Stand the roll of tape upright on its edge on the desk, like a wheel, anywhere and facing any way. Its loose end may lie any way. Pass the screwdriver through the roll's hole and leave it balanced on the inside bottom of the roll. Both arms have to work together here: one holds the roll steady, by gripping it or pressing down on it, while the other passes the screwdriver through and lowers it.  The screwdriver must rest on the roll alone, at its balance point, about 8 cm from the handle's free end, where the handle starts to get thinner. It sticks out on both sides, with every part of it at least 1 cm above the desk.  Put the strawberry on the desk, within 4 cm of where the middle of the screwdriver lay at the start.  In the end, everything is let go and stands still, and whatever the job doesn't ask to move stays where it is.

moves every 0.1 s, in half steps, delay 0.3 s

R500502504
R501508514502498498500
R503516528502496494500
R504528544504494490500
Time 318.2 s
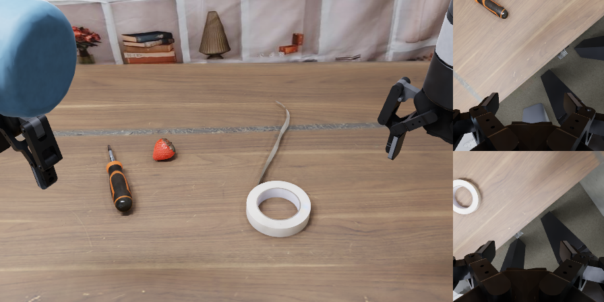C543 R563617358497600497576500435085 L442612357502600502576500435085

R501538558505494486500
R496548572507492484500
R490556582509492482500
R481566589511490483500
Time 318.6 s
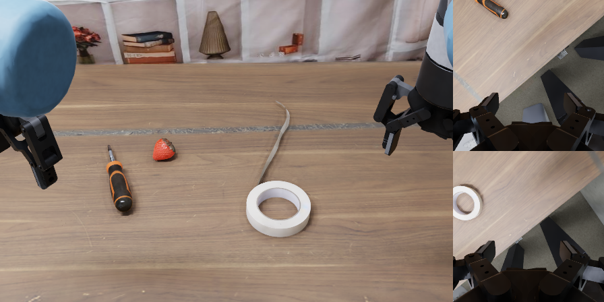C543 R564620364501600499578499437085 L442612357502600502576500435085

R471572593513490481500
R461578592515490481500
R449582590517490481500
R438586583519490481500
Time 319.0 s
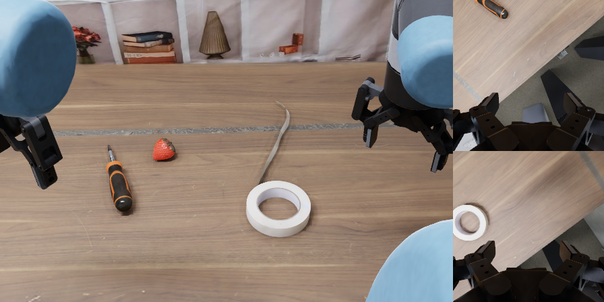C543 R562629379512599506580494441085 L442612357502600502576500435085

R426588576521490481500
R419588566523492483500
R413588554525492485500
R410584540525492489500
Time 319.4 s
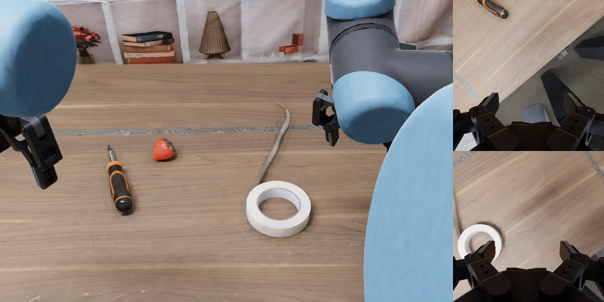C543 R552644398524595521583491445085 L442612357502600502576500435085

R409582527523492489500
R411576516522492491500
R416570506522494493500
R424562496520494495500
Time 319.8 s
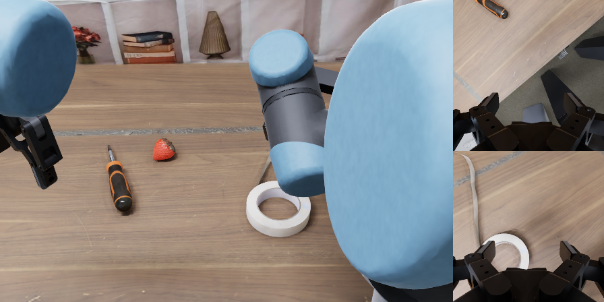C543 R538657406530589535585493448085 L442612357502600502576500435085

R432554491518494497500
R443548485514494497500
R453540484512496499500
R465530484508498498500
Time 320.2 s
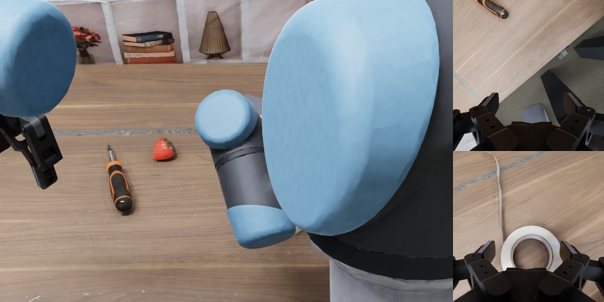C543 R523668409531581549587497450085 L442612357502600502576500435085

R481520487
R492512492
R498508494
R498506494
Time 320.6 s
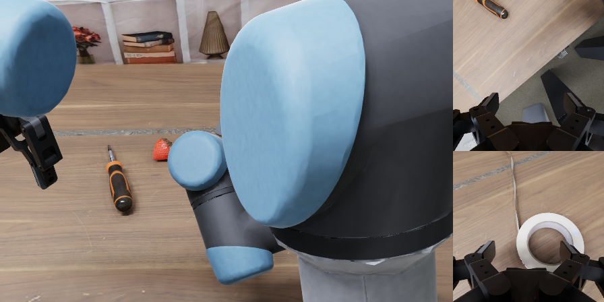C543 R515674407531577556588500452085 L442612357502600502576500435085

R500504494
R500506494
R500504496
hold
hold
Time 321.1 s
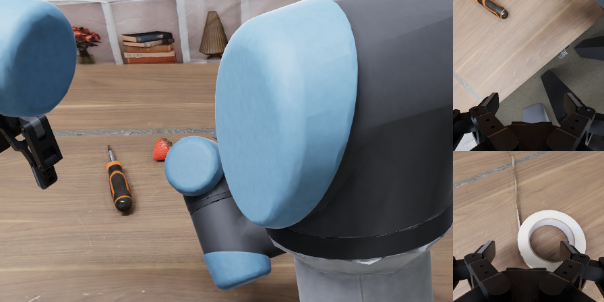C543 R515674406531577556588500452085 L442612357502600502576500435085

hold
R498504504
R498506506
R497514512502500500460
R497518516502500500460
R501524520502500500460
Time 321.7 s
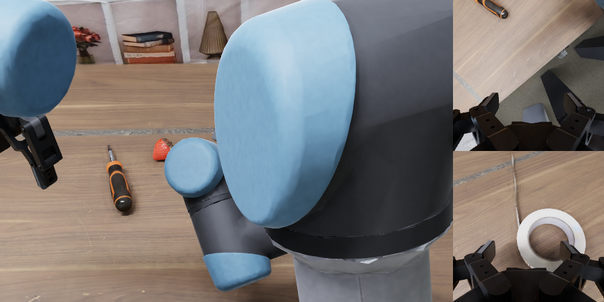C543 R515675406531577556588499452085 L442612357502600502576500435085

R507524520500500500473
R511524521500500500487
R511524523
R509522520
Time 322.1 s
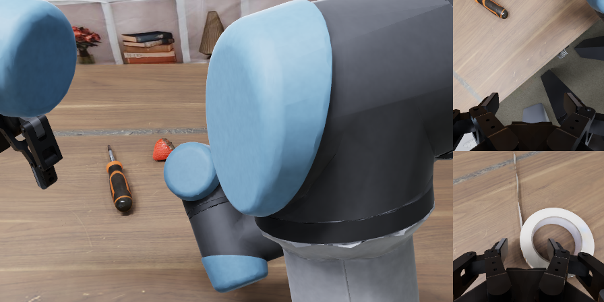C543 R514679408531577556588500452048 L442612357502600502576500435085

R509520518
R507512512
R505506510
R504500506500500502460
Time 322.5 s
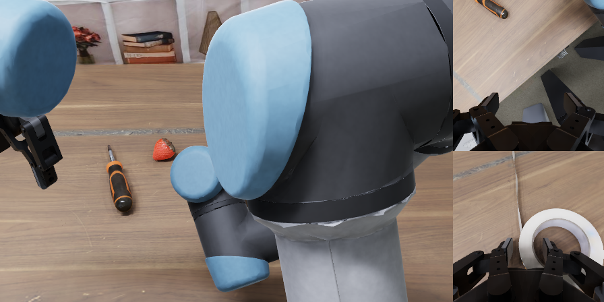C543 R516683411531577556588499452041 L442612357502600502576500435085

R502500506500500502460
R502500504500500500463
R502500504502500500477
R502498502500500500477
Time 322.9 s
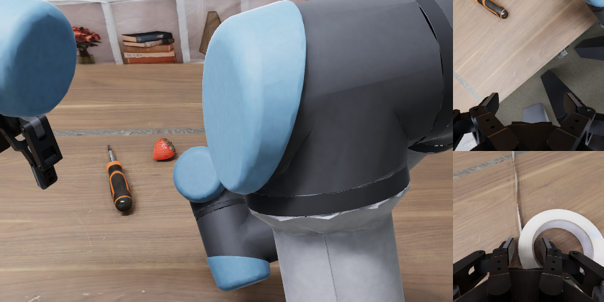C543 R516684412531577556588500452031 L442612357502600502576500435085

R500494500500500500477
R500484500
R500476500
R494470502
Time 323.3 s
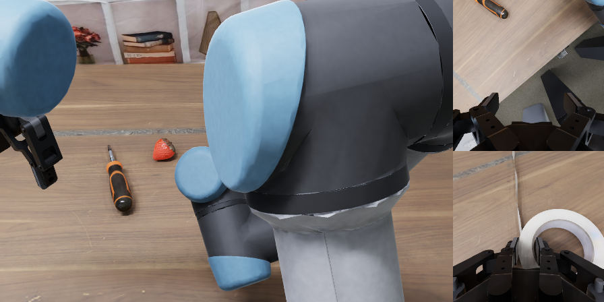C543 R517684413531577556588500452023 L442612357502600502576500435085

R492470504
R482472505
R478476505
R470478504502500504490
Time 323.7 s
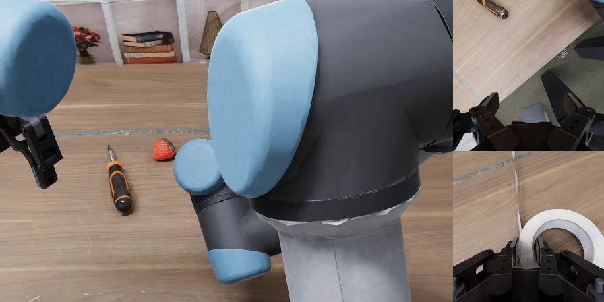C543 R516680413531577556588499452023 L442612357502600502576500435085

R472478505502500508490
R470478506499502518490
R470478506499502526490
R468478506496504538490
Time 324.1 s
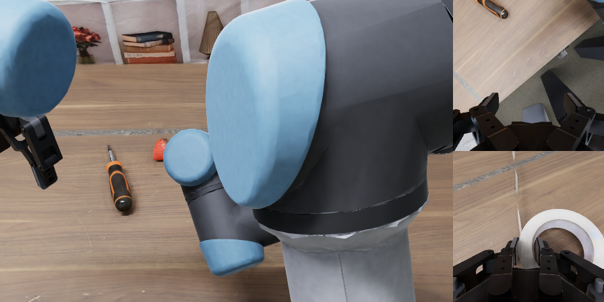C543 R513677413530577556588500452023 L442612357502600502576500435085

R468478506498504542490
R470480506496504546490
R472480505496504546490
R474478505496504548490
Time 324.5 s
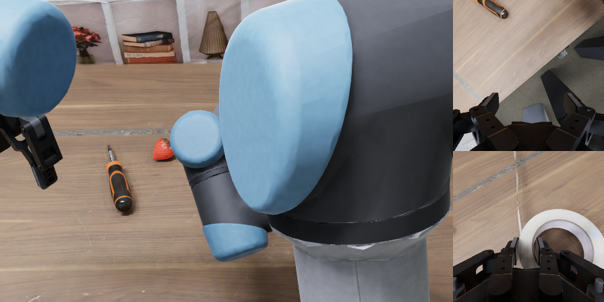C543 R507674414517582554586514451023 L442612357502600502576500435085

R474478505496506548490
R476476505496506546490
R476474503496504546490
R480474503496504546490
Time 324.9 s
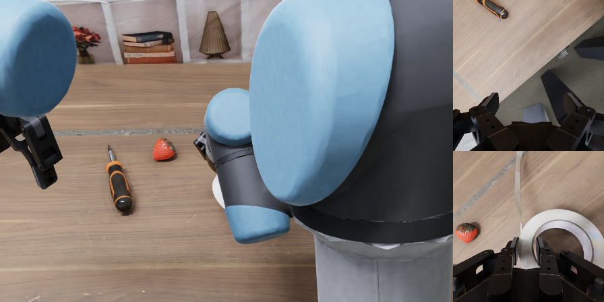C543 R502671415494586551577536448023 L442612357502600502576500435085

R482476503496504546490
R486478503496506546490
R488478501496504546490
R492484502496504548490
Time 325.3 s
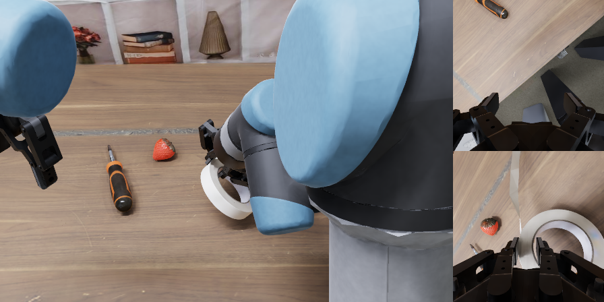C543 R498667416471582549562555444023 L442612357502600502576500435085

R494490500496504546490
R496498500496506546490
R496498500494506546490
R498500500494504548490
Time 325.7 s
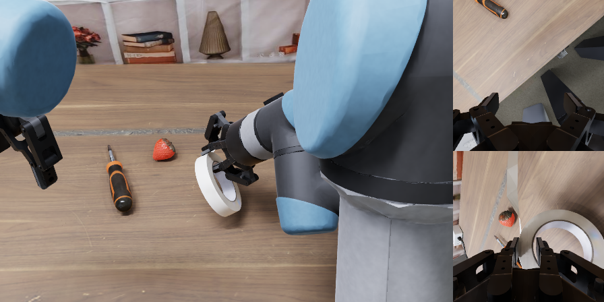C543 R495664416450572547543569441023 L442612357502600502576500435085

R498500498494504548490
R500502498496504542490
R500502498496504538490
R500504498497502524490
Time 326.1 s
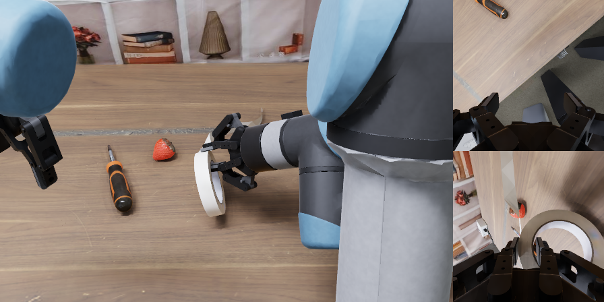C543 R495663416432556547520576438023 L442612357502600502576500435085

R500506500497502514490
hold
R502504502
R502504500
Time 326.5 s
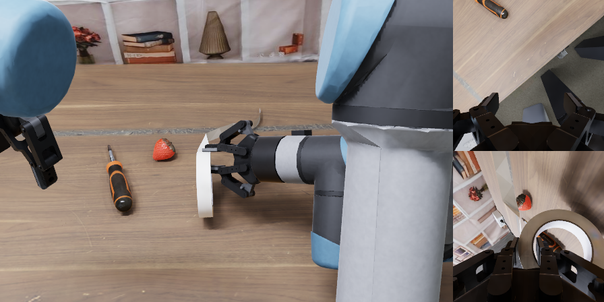C543 R494663416423542547503577436023 L442612357502600502576500435085

R502504500
R500504500
R500504500
R500506500
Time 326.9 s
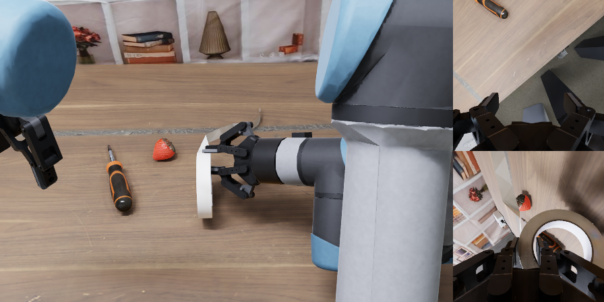C543 R495664416423542548502576435023 L442612357502600502576500435085

R500506500
R500506500
R500504500
R500504500
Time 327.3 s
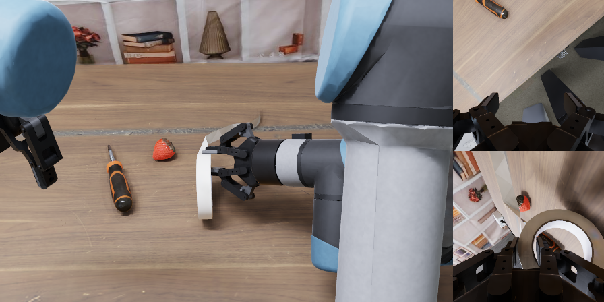C543 R495665416423542548502576435023 L442612357502600502576500435085

R500504500
hold
hold
hold
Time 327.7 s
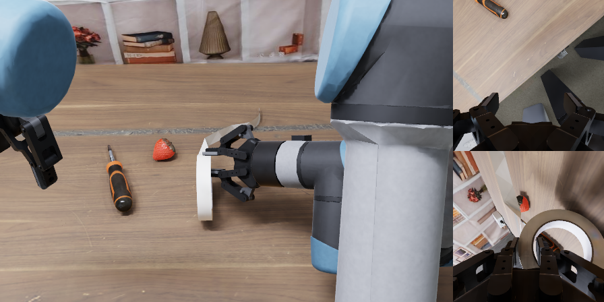C543 R495666416423542548502576435023 L442612357502600502576500435085

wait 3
L502502504
L505512518502494500500
L510524539506488502500
L515538559508482504500
L520550575512478505500
L526564587514474505500
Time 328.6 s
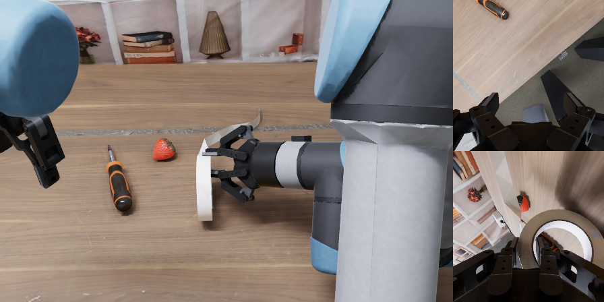C543 R495666416423542548502576436023 L443613358502600503577500437085

L529574598516470503500
L531584602518466503500
L531590602520462501500
L531598596522460501500
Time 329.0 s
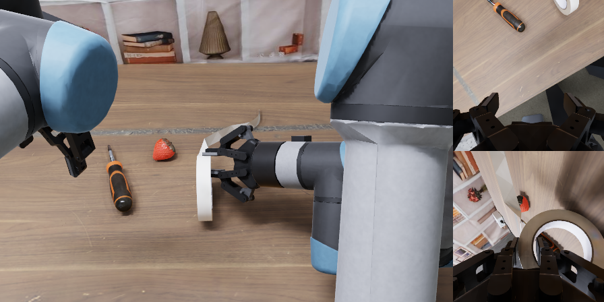C543 R495666416423542548502576436023 L446622372498599510586507449085

L530600590522460499500
L530602582524460497500
L526600575524460495500
L523596563524460493500
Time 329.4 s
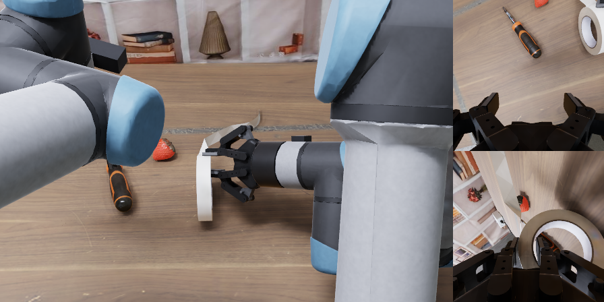C543 R495666416423542548502576436023 L450638390493597521595512472085

L517592553522462493500
L516584541522464493500
L512576535522466491500
L511566525520470491500
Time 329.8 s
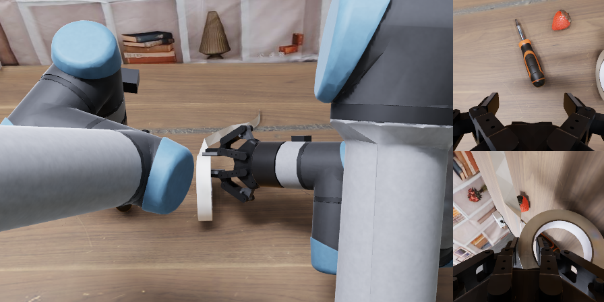C543 R495666416423542548502576436023 L454656403489594534599511500085

L507556518516474491500
L507544512514480493500
L506532508510486495500
L506520504506492498500
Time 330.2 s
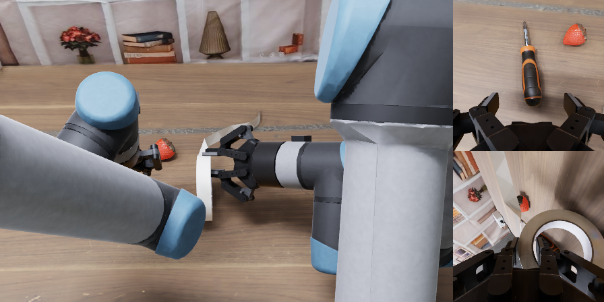C543 R495666416423542548502576436023 L455669409486589543597505522085

L506510500
L508504500
L508502500
L508502500
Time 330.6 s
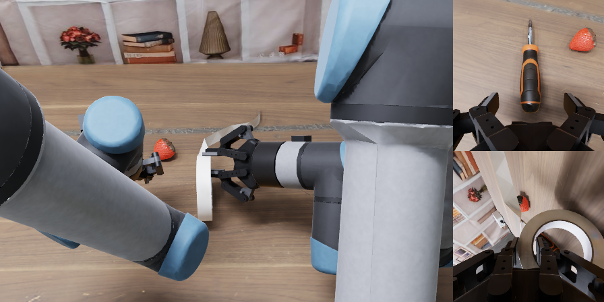C543 R495666416423542548502576436023 L455674410484587547595500531085

L508500500
L508500500
L504500502
hold
hold
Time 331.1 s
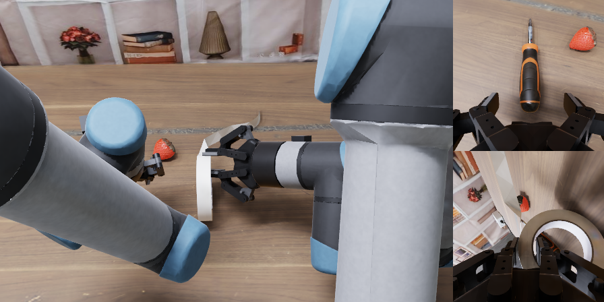C543 R495666416423542548502576436023 L455674410484587547595501531085

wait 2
L498504500
L496508500
L492518504500498500465
L488524507500498500465
L485528511500498500466
L485528513500498500482
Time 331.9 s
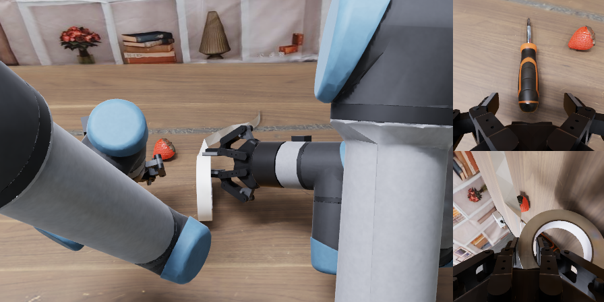C543 R495666416423542548502576436023 L456675410484587547595501530084

L485528515
L485528515
L485524513
L485520511
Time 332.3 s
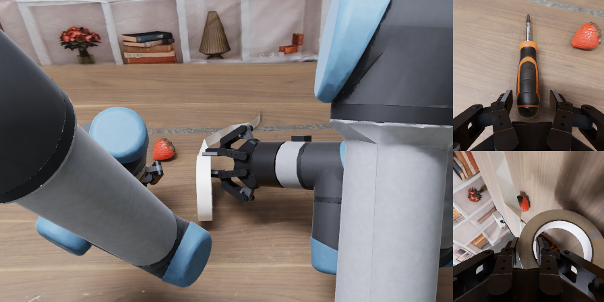C543 R495666416423542548502576436023 L455680412484587547595501531050

L486512507
L486506503
L488502501500498498460
L488500501500498498460
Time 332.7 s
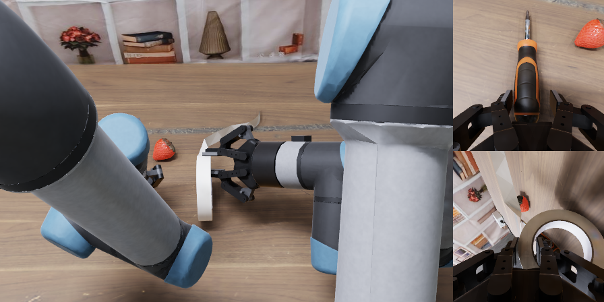C543 R495666416423542548502576436023 L454684414484587547595501531050

L488500501500498500460
L486502499500498500466
L486496499500498500466
L488494499500498500466
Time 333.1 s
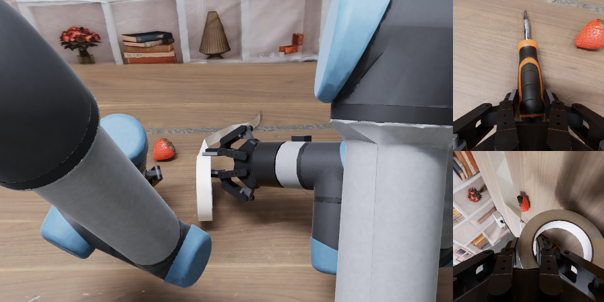C543 R495666416423542548502576436023 L455684414485587548595500530034

L492484498500502500490
L492478498500504500490
L486472493500516500490
L482474491498526500490
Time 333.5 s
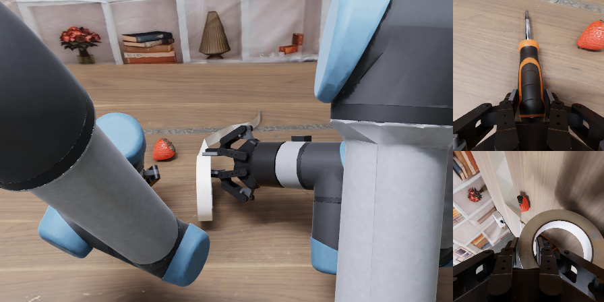C543 R495666416423542548502576436023 L454684414484587547595500531034

L477476487498538500490
L475476487498540500490
L475474485500544502490
L475474487500544502490
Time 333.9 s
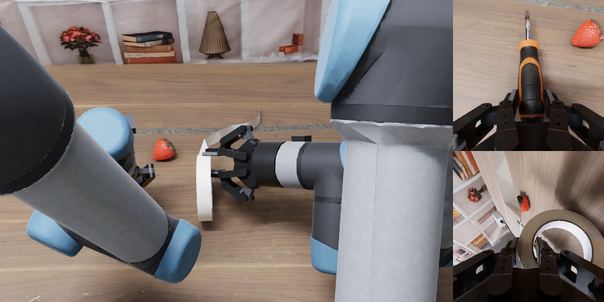C543 R495666416423542548502576436023 L452680413490587548598501519034

L479472489500546502490
L479472489498546500490
L482474491498546500490
L484476491500544500490
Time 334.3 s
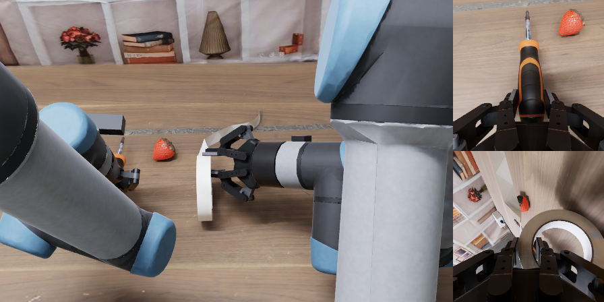C543 R495666416423542548502576436023 L449676410504588548599502488034

L486480495500544500490
L488482495500544500490
L490486499498546500490
L494490500500546502490
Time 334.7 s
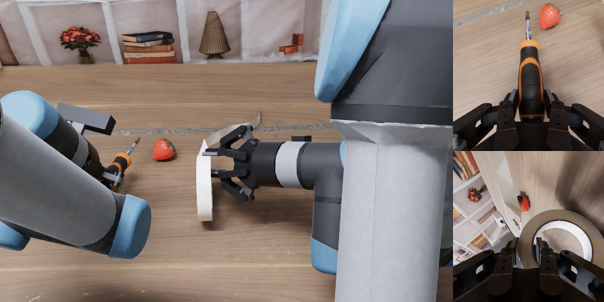C543 R495666416423542548502576436023 L447673408516589544593502463034

L494492502500546502490
L494496500500544502490
L494496500498544500490
L494498500498544500490
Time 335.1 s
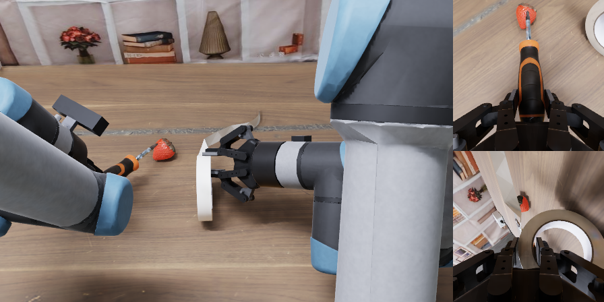C543 R495666416423542548502576436023 L447671408528589535576502435034

L494498500498546500490
L494500500498546502490
L494498500498546502490
L494498500498544500490
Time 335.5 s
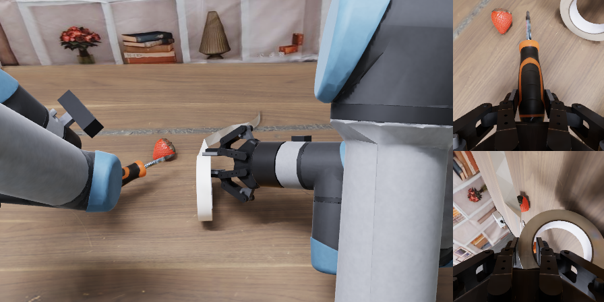C543 R495666416423542548502576436023 L447671408535590526557502418034

L492498500498544500490
L494500500498546500490
L494500500500542502490
L494500500500538500490
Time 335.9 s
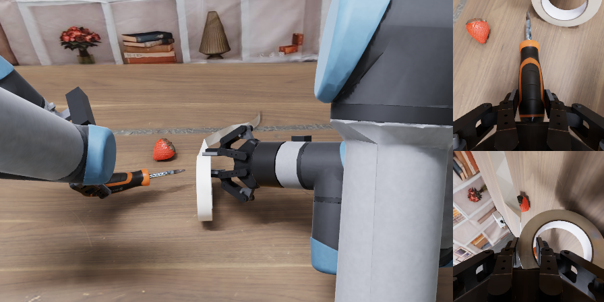C543 R495666416423542548502576436023 L447671407540590514531501405034

L492500500500522500490
L492498500498512500490
L492498500
L494498502
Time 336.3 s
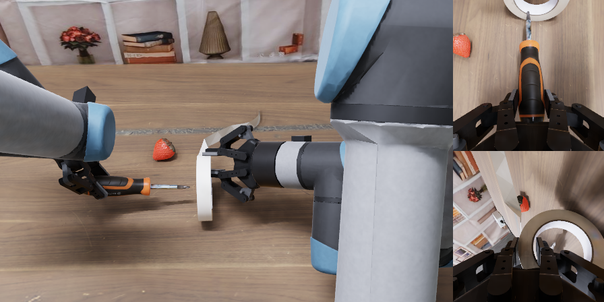C543 R495666416423542548502576436023 L447671407542591501503500400034

L494500502
L494500502
L496500502
hold
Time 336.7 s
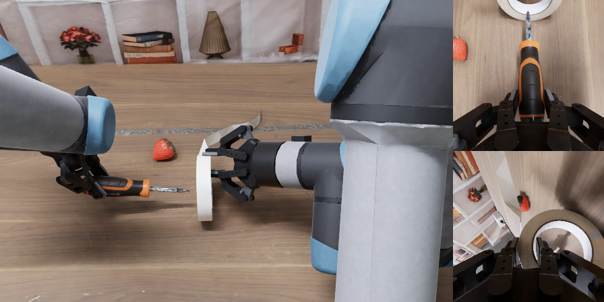C543 R495666416423542548502576436023 L447671407542591500502499400034

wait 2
L546506504
L638518507500506500490
L678524503500508500490
L626518496500508500490
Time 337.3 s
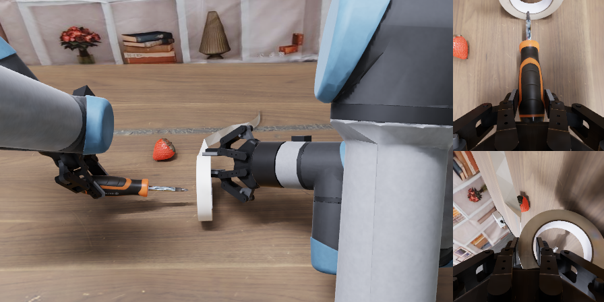C543 R495666416423542548502576436023 L447671407542591500502499400034

L544506494
L510502497
L508502496
L508500498
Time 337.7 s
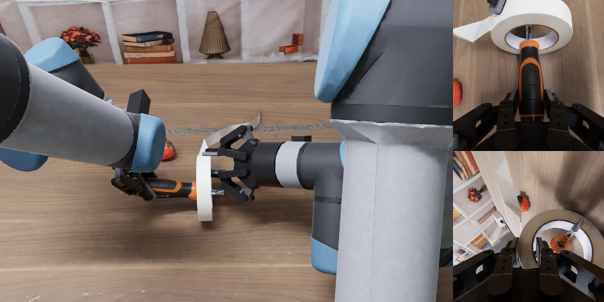C543 R495666416423542548502576436023 L469674408542591500500500400034

L508500496
L508500498
L506500498
L504498500
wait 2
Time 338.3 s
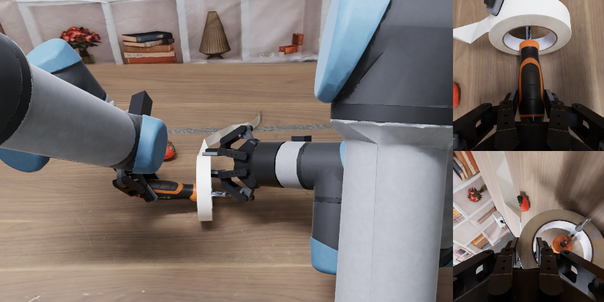C543 R495666416423542548502576436023 L469674408542591499499499400034

L504500500
L508500500
L518502501
L526502499
L532504500
L532506500
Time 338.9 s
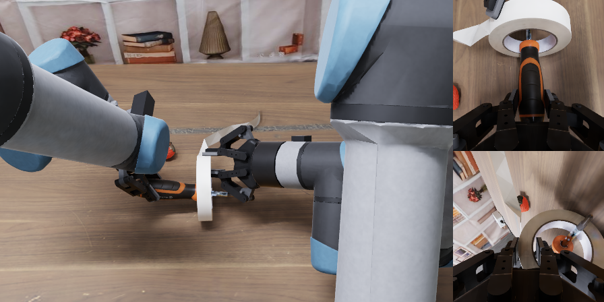C543 R495666416423542548502576436023 L470674408542591499499500400034

L532508500
L530510500
L530510500
L530510500
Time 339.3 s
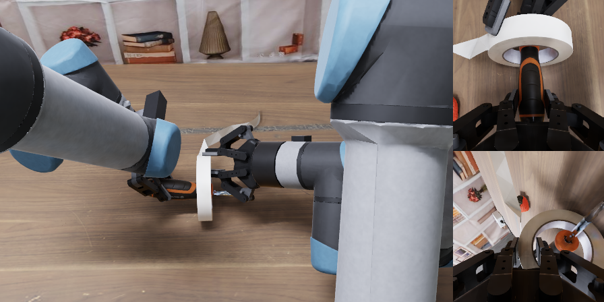C543 R495666416423542548502576436023 L476674408542591499499500400034

L526510499
L520512501
L510512501
L506512500
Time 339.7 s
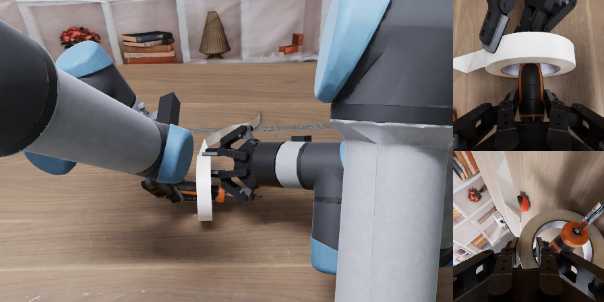C543 R495666416423542548502576436023 L481675408542591499499500400034

L502510500
L502510500
L500506500498500500540
L500504498498500500540
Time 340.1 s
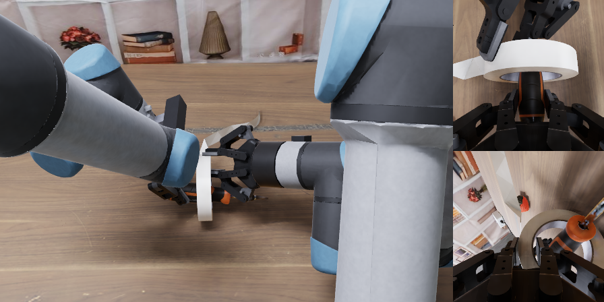C543 R495666416423542548502576436023 L483677408542591499499500400034

L498500498498500500540
L496496500500500500540
L494484500500500500530
L492474502500500500518
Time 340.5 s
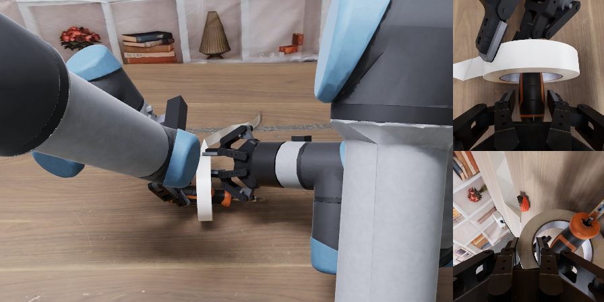C543 R495666416423542548502576436023 L483677408542591499499499400049

L490466501500500500505
L488466503
L486464503
L484464505
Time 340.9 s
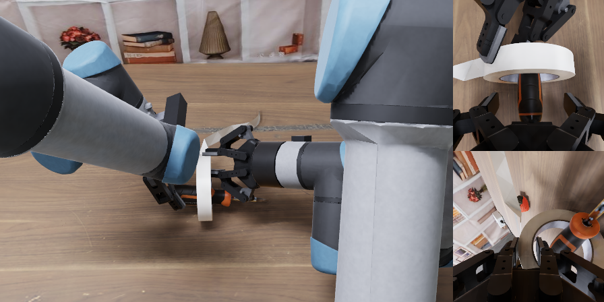C543 R495666416423542548502576436023 L483675407542591498498499400085

L484466505
L484470505
L486480505
L488486505
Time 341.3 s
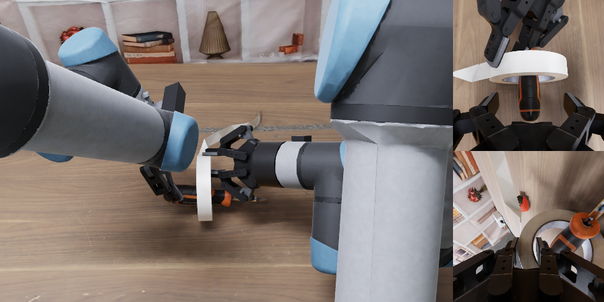C543 R495666416423542548502576436023 L483669407542591498497499400085

L488492505
L488494503
L488494505
L490494505
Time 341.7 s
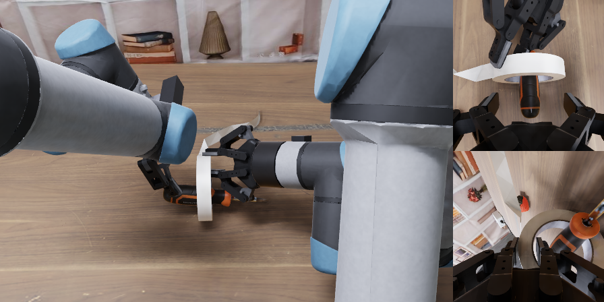C543 R495666416423542548502576436023 L482667407542591498497499400085

L492496504
L496498500
hold
hold
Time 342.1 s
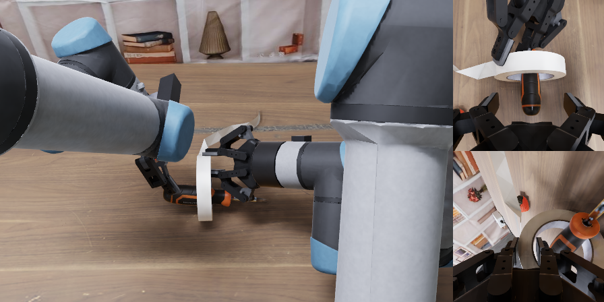C543 R495666416423542548502576436023 L481666408542591499498499400085

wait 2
L488510545500488500500
L455534642500466502500
L415562724500444504500
L409568708500448504500
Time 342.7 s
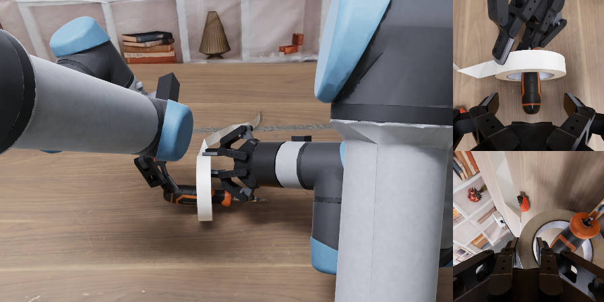C543 R495666416423542548502576436023 L481666409542591499499500400085

L444544609500470502500
L482518531500492500500
L500506500
L500504502
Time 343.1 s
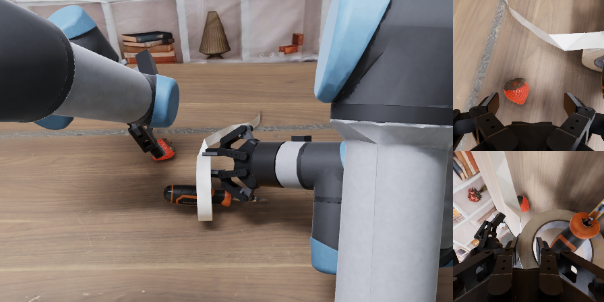C543 R495666416423542548502576436023 L467675442539591511528500404085

L500506500
L500506500
L500504500
hold
hold
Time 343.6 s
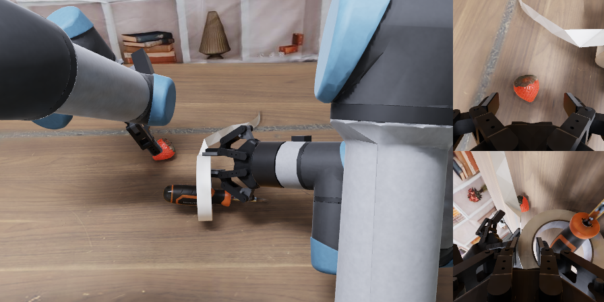C543 R495666416423542548502576436023 L467675442539591511528500404085

hold
R500500500500500500519 L502504504
R500500500500500500519 L502504506
R500500500500500500519 L505512512500500500473
R500500500500500500511 L509516514500500500473
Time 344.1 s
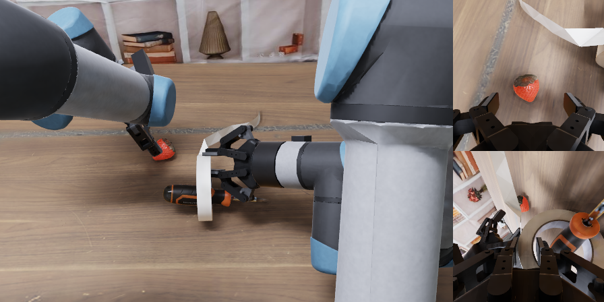C543 R495666416423542548502576436023 L467676442539591511528500404085

L511524513500500500474
L516526509500500500490
R502496498 L518530505
R504496496 L522530503
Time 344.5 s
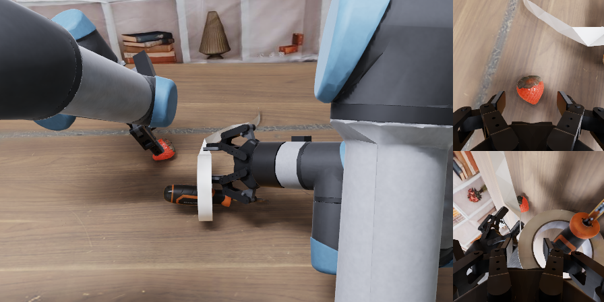C543 R495666416423542548502576436042 L468678444539591511528500404063

R512490491 L522524501
R519488489 L522520501
R525482485 L520512499500502500460
R525482485 L518506499500502500460
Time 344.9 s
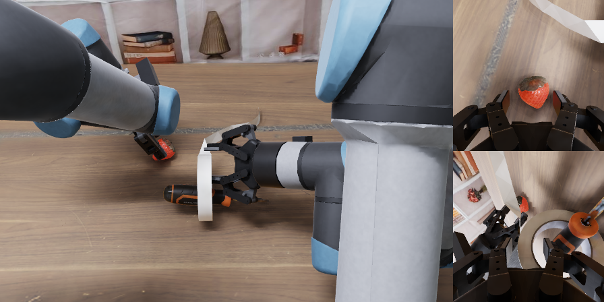C543 R495666416423542548501576435042 L468683446539591512529500404058

R523480485 L516500499500502500460
R521482487 L514500499500502500460
R515486489 L514502497500502500464
R512484491 L514500497500502500464
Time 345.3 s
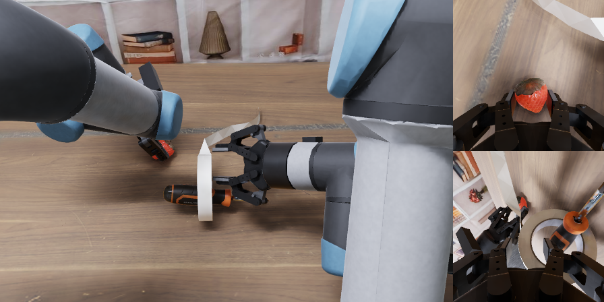C543 R499664413423542547501576435042 L469685446539591512529500404039

R510482493 L510498497500502500464
R510480495 L506496496
R508476494502500500540 L504486498
R506470494502500500540 L504476498
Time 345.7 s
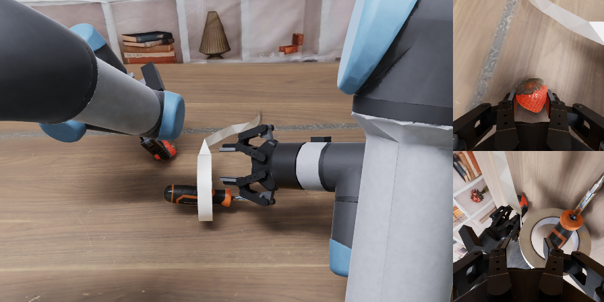C543 R502662412423542547501576435042 L470685446539591512529500404036

R506464494500500500540 L504466498
R506462494500500500528 L506462500
R506466494500500500517 L506462502
R504472496502500500505 L506466502
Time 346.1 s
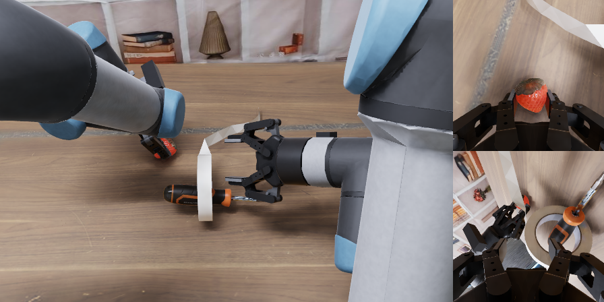C543 R504659411423542548501576435062 L470683445539591511528500404036

R502482498 L504474502
R500488498 L504482502
R500494498 L504488502
R500494498 L504488502
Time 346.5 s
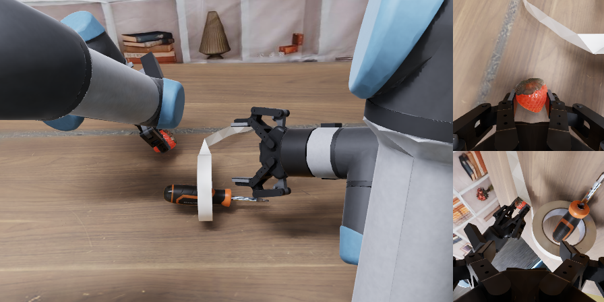C543 R505654410423542548501576435085 L470679445539591511528499404036

R500496498 L504488502
R498496498 L504492500
L504496500
hold
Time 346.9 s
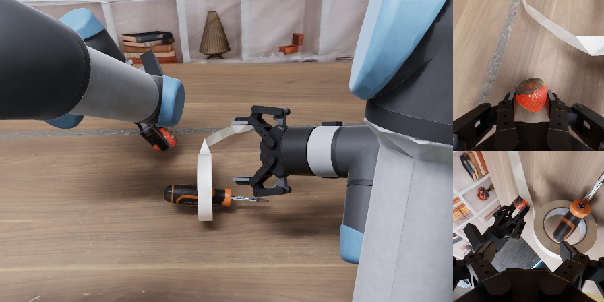C543 R505653410423542548501576435085 L471677446539591511528500404036

hold
hold
L471502481500498500490
L409508433500492500490
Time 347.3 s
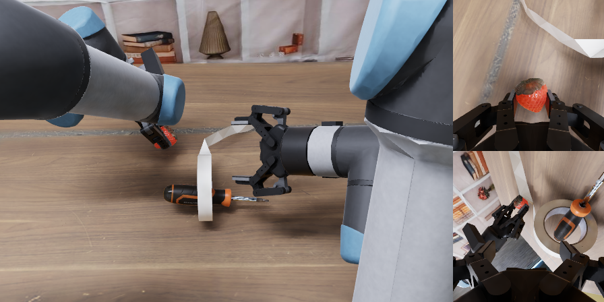C543 R505653410423542548501576435085 L471677446539591512528500404036

L356514387500488500490
L361514389500488500490
L419508438500494500490
L469502484
L488500501
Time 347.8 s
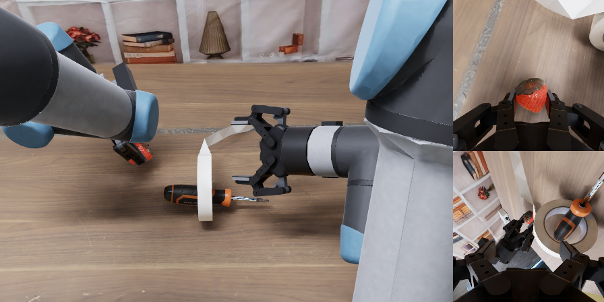C543 R505653410423542548501576435085 L456678433539591513532500405036

L488502501
L488502499
L488502499
L490502499
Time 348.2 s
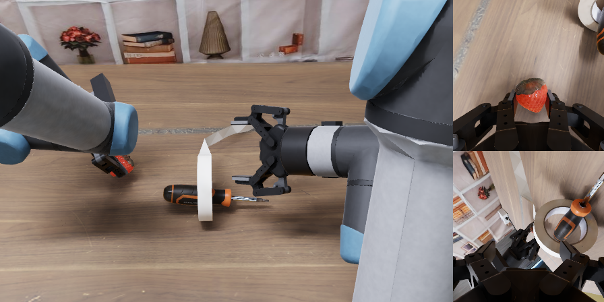C543 R505653410423542548501576435085 L451679428538591513533500405036

L494502500
L496502500
hold
hold
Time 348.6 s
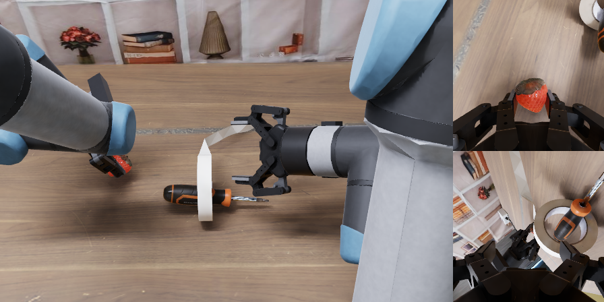C543 R505653410423542548501576435085 L450679428538591514533500406036

L500506500
L500510500
L500518500
L500524498
L500526498
L500522498
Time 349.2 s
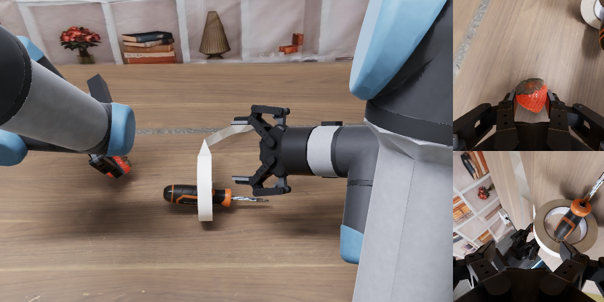C543 R505653410423542548501576435085 L450680428538591514534500406036

L500514498
L500508498
L500504498498500500540
L500504498500500500540
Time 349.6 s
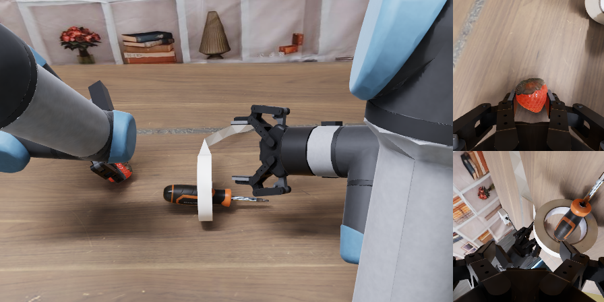C543 R505653410423542548501576435085 L450683428538591514534500406036

L500498500500500500540
L500492500500500500540
L500480500500500500528
L500470500500500500516
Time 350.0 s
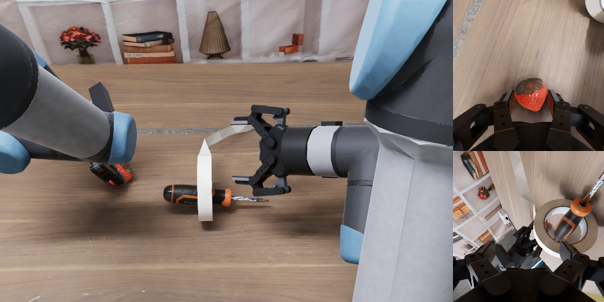C543 R505653410423542548501576435085 L450684428538591514534500406057

L500462502
L500462502
L500460504
L500458504
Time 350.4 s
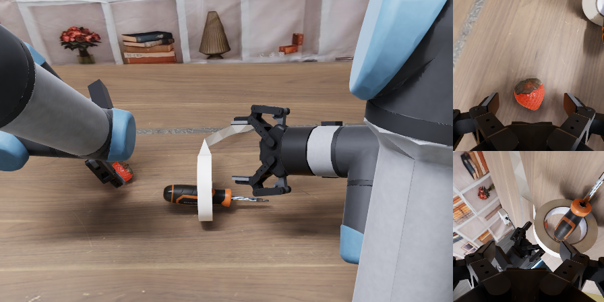C543 R505653410423542548501576435085 L450681428538591513533499406085

L500458504
L500458502
L500466502
L500470504
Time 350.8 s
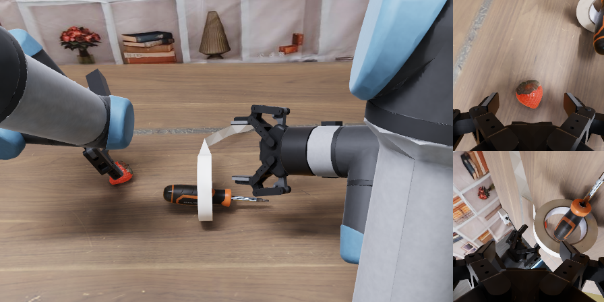C543 R505653410423542548501576435085 L450676428538591513534499406085

L500480504
L500486504
L500490502
L500492502
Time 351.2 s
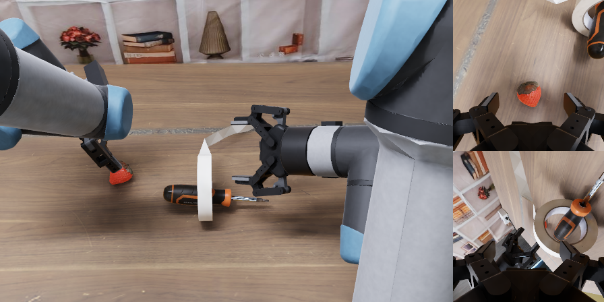C543 R505653410423542548501576435085 L450672428538591513534499406085

L500492502
L500492502
L500494502
L500496502
hold
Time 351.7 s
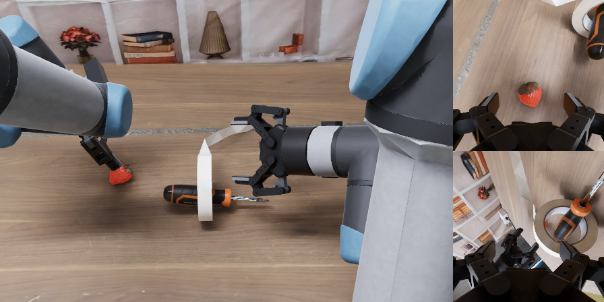C543 R505653410423542548501576435085 L450671428538591513534499406085

hold
hold
hold
hold
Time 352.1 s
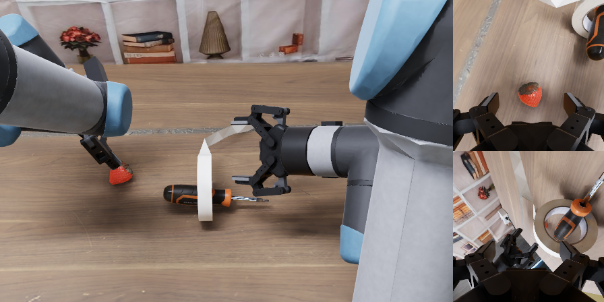C543 R505653410423542548501576435085 L450670428538591513534500406085

hold
hold
hold
hold
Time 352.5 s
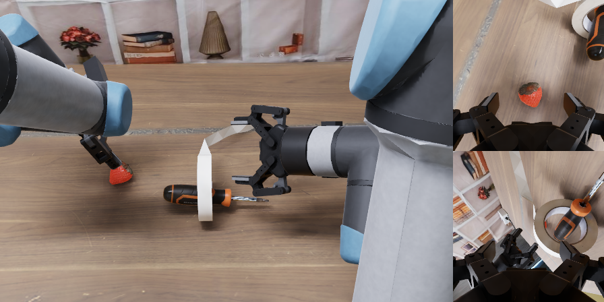C543 R505653410423542548501576435085 L450670428538591513534500406085

hold
hold
hold
hold
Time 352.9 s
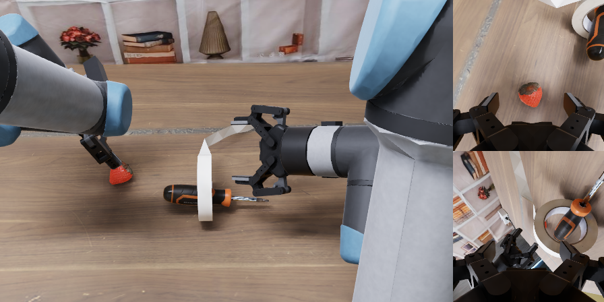C543 R505653410423542548501576435085 L450670428538591513534500406085

done
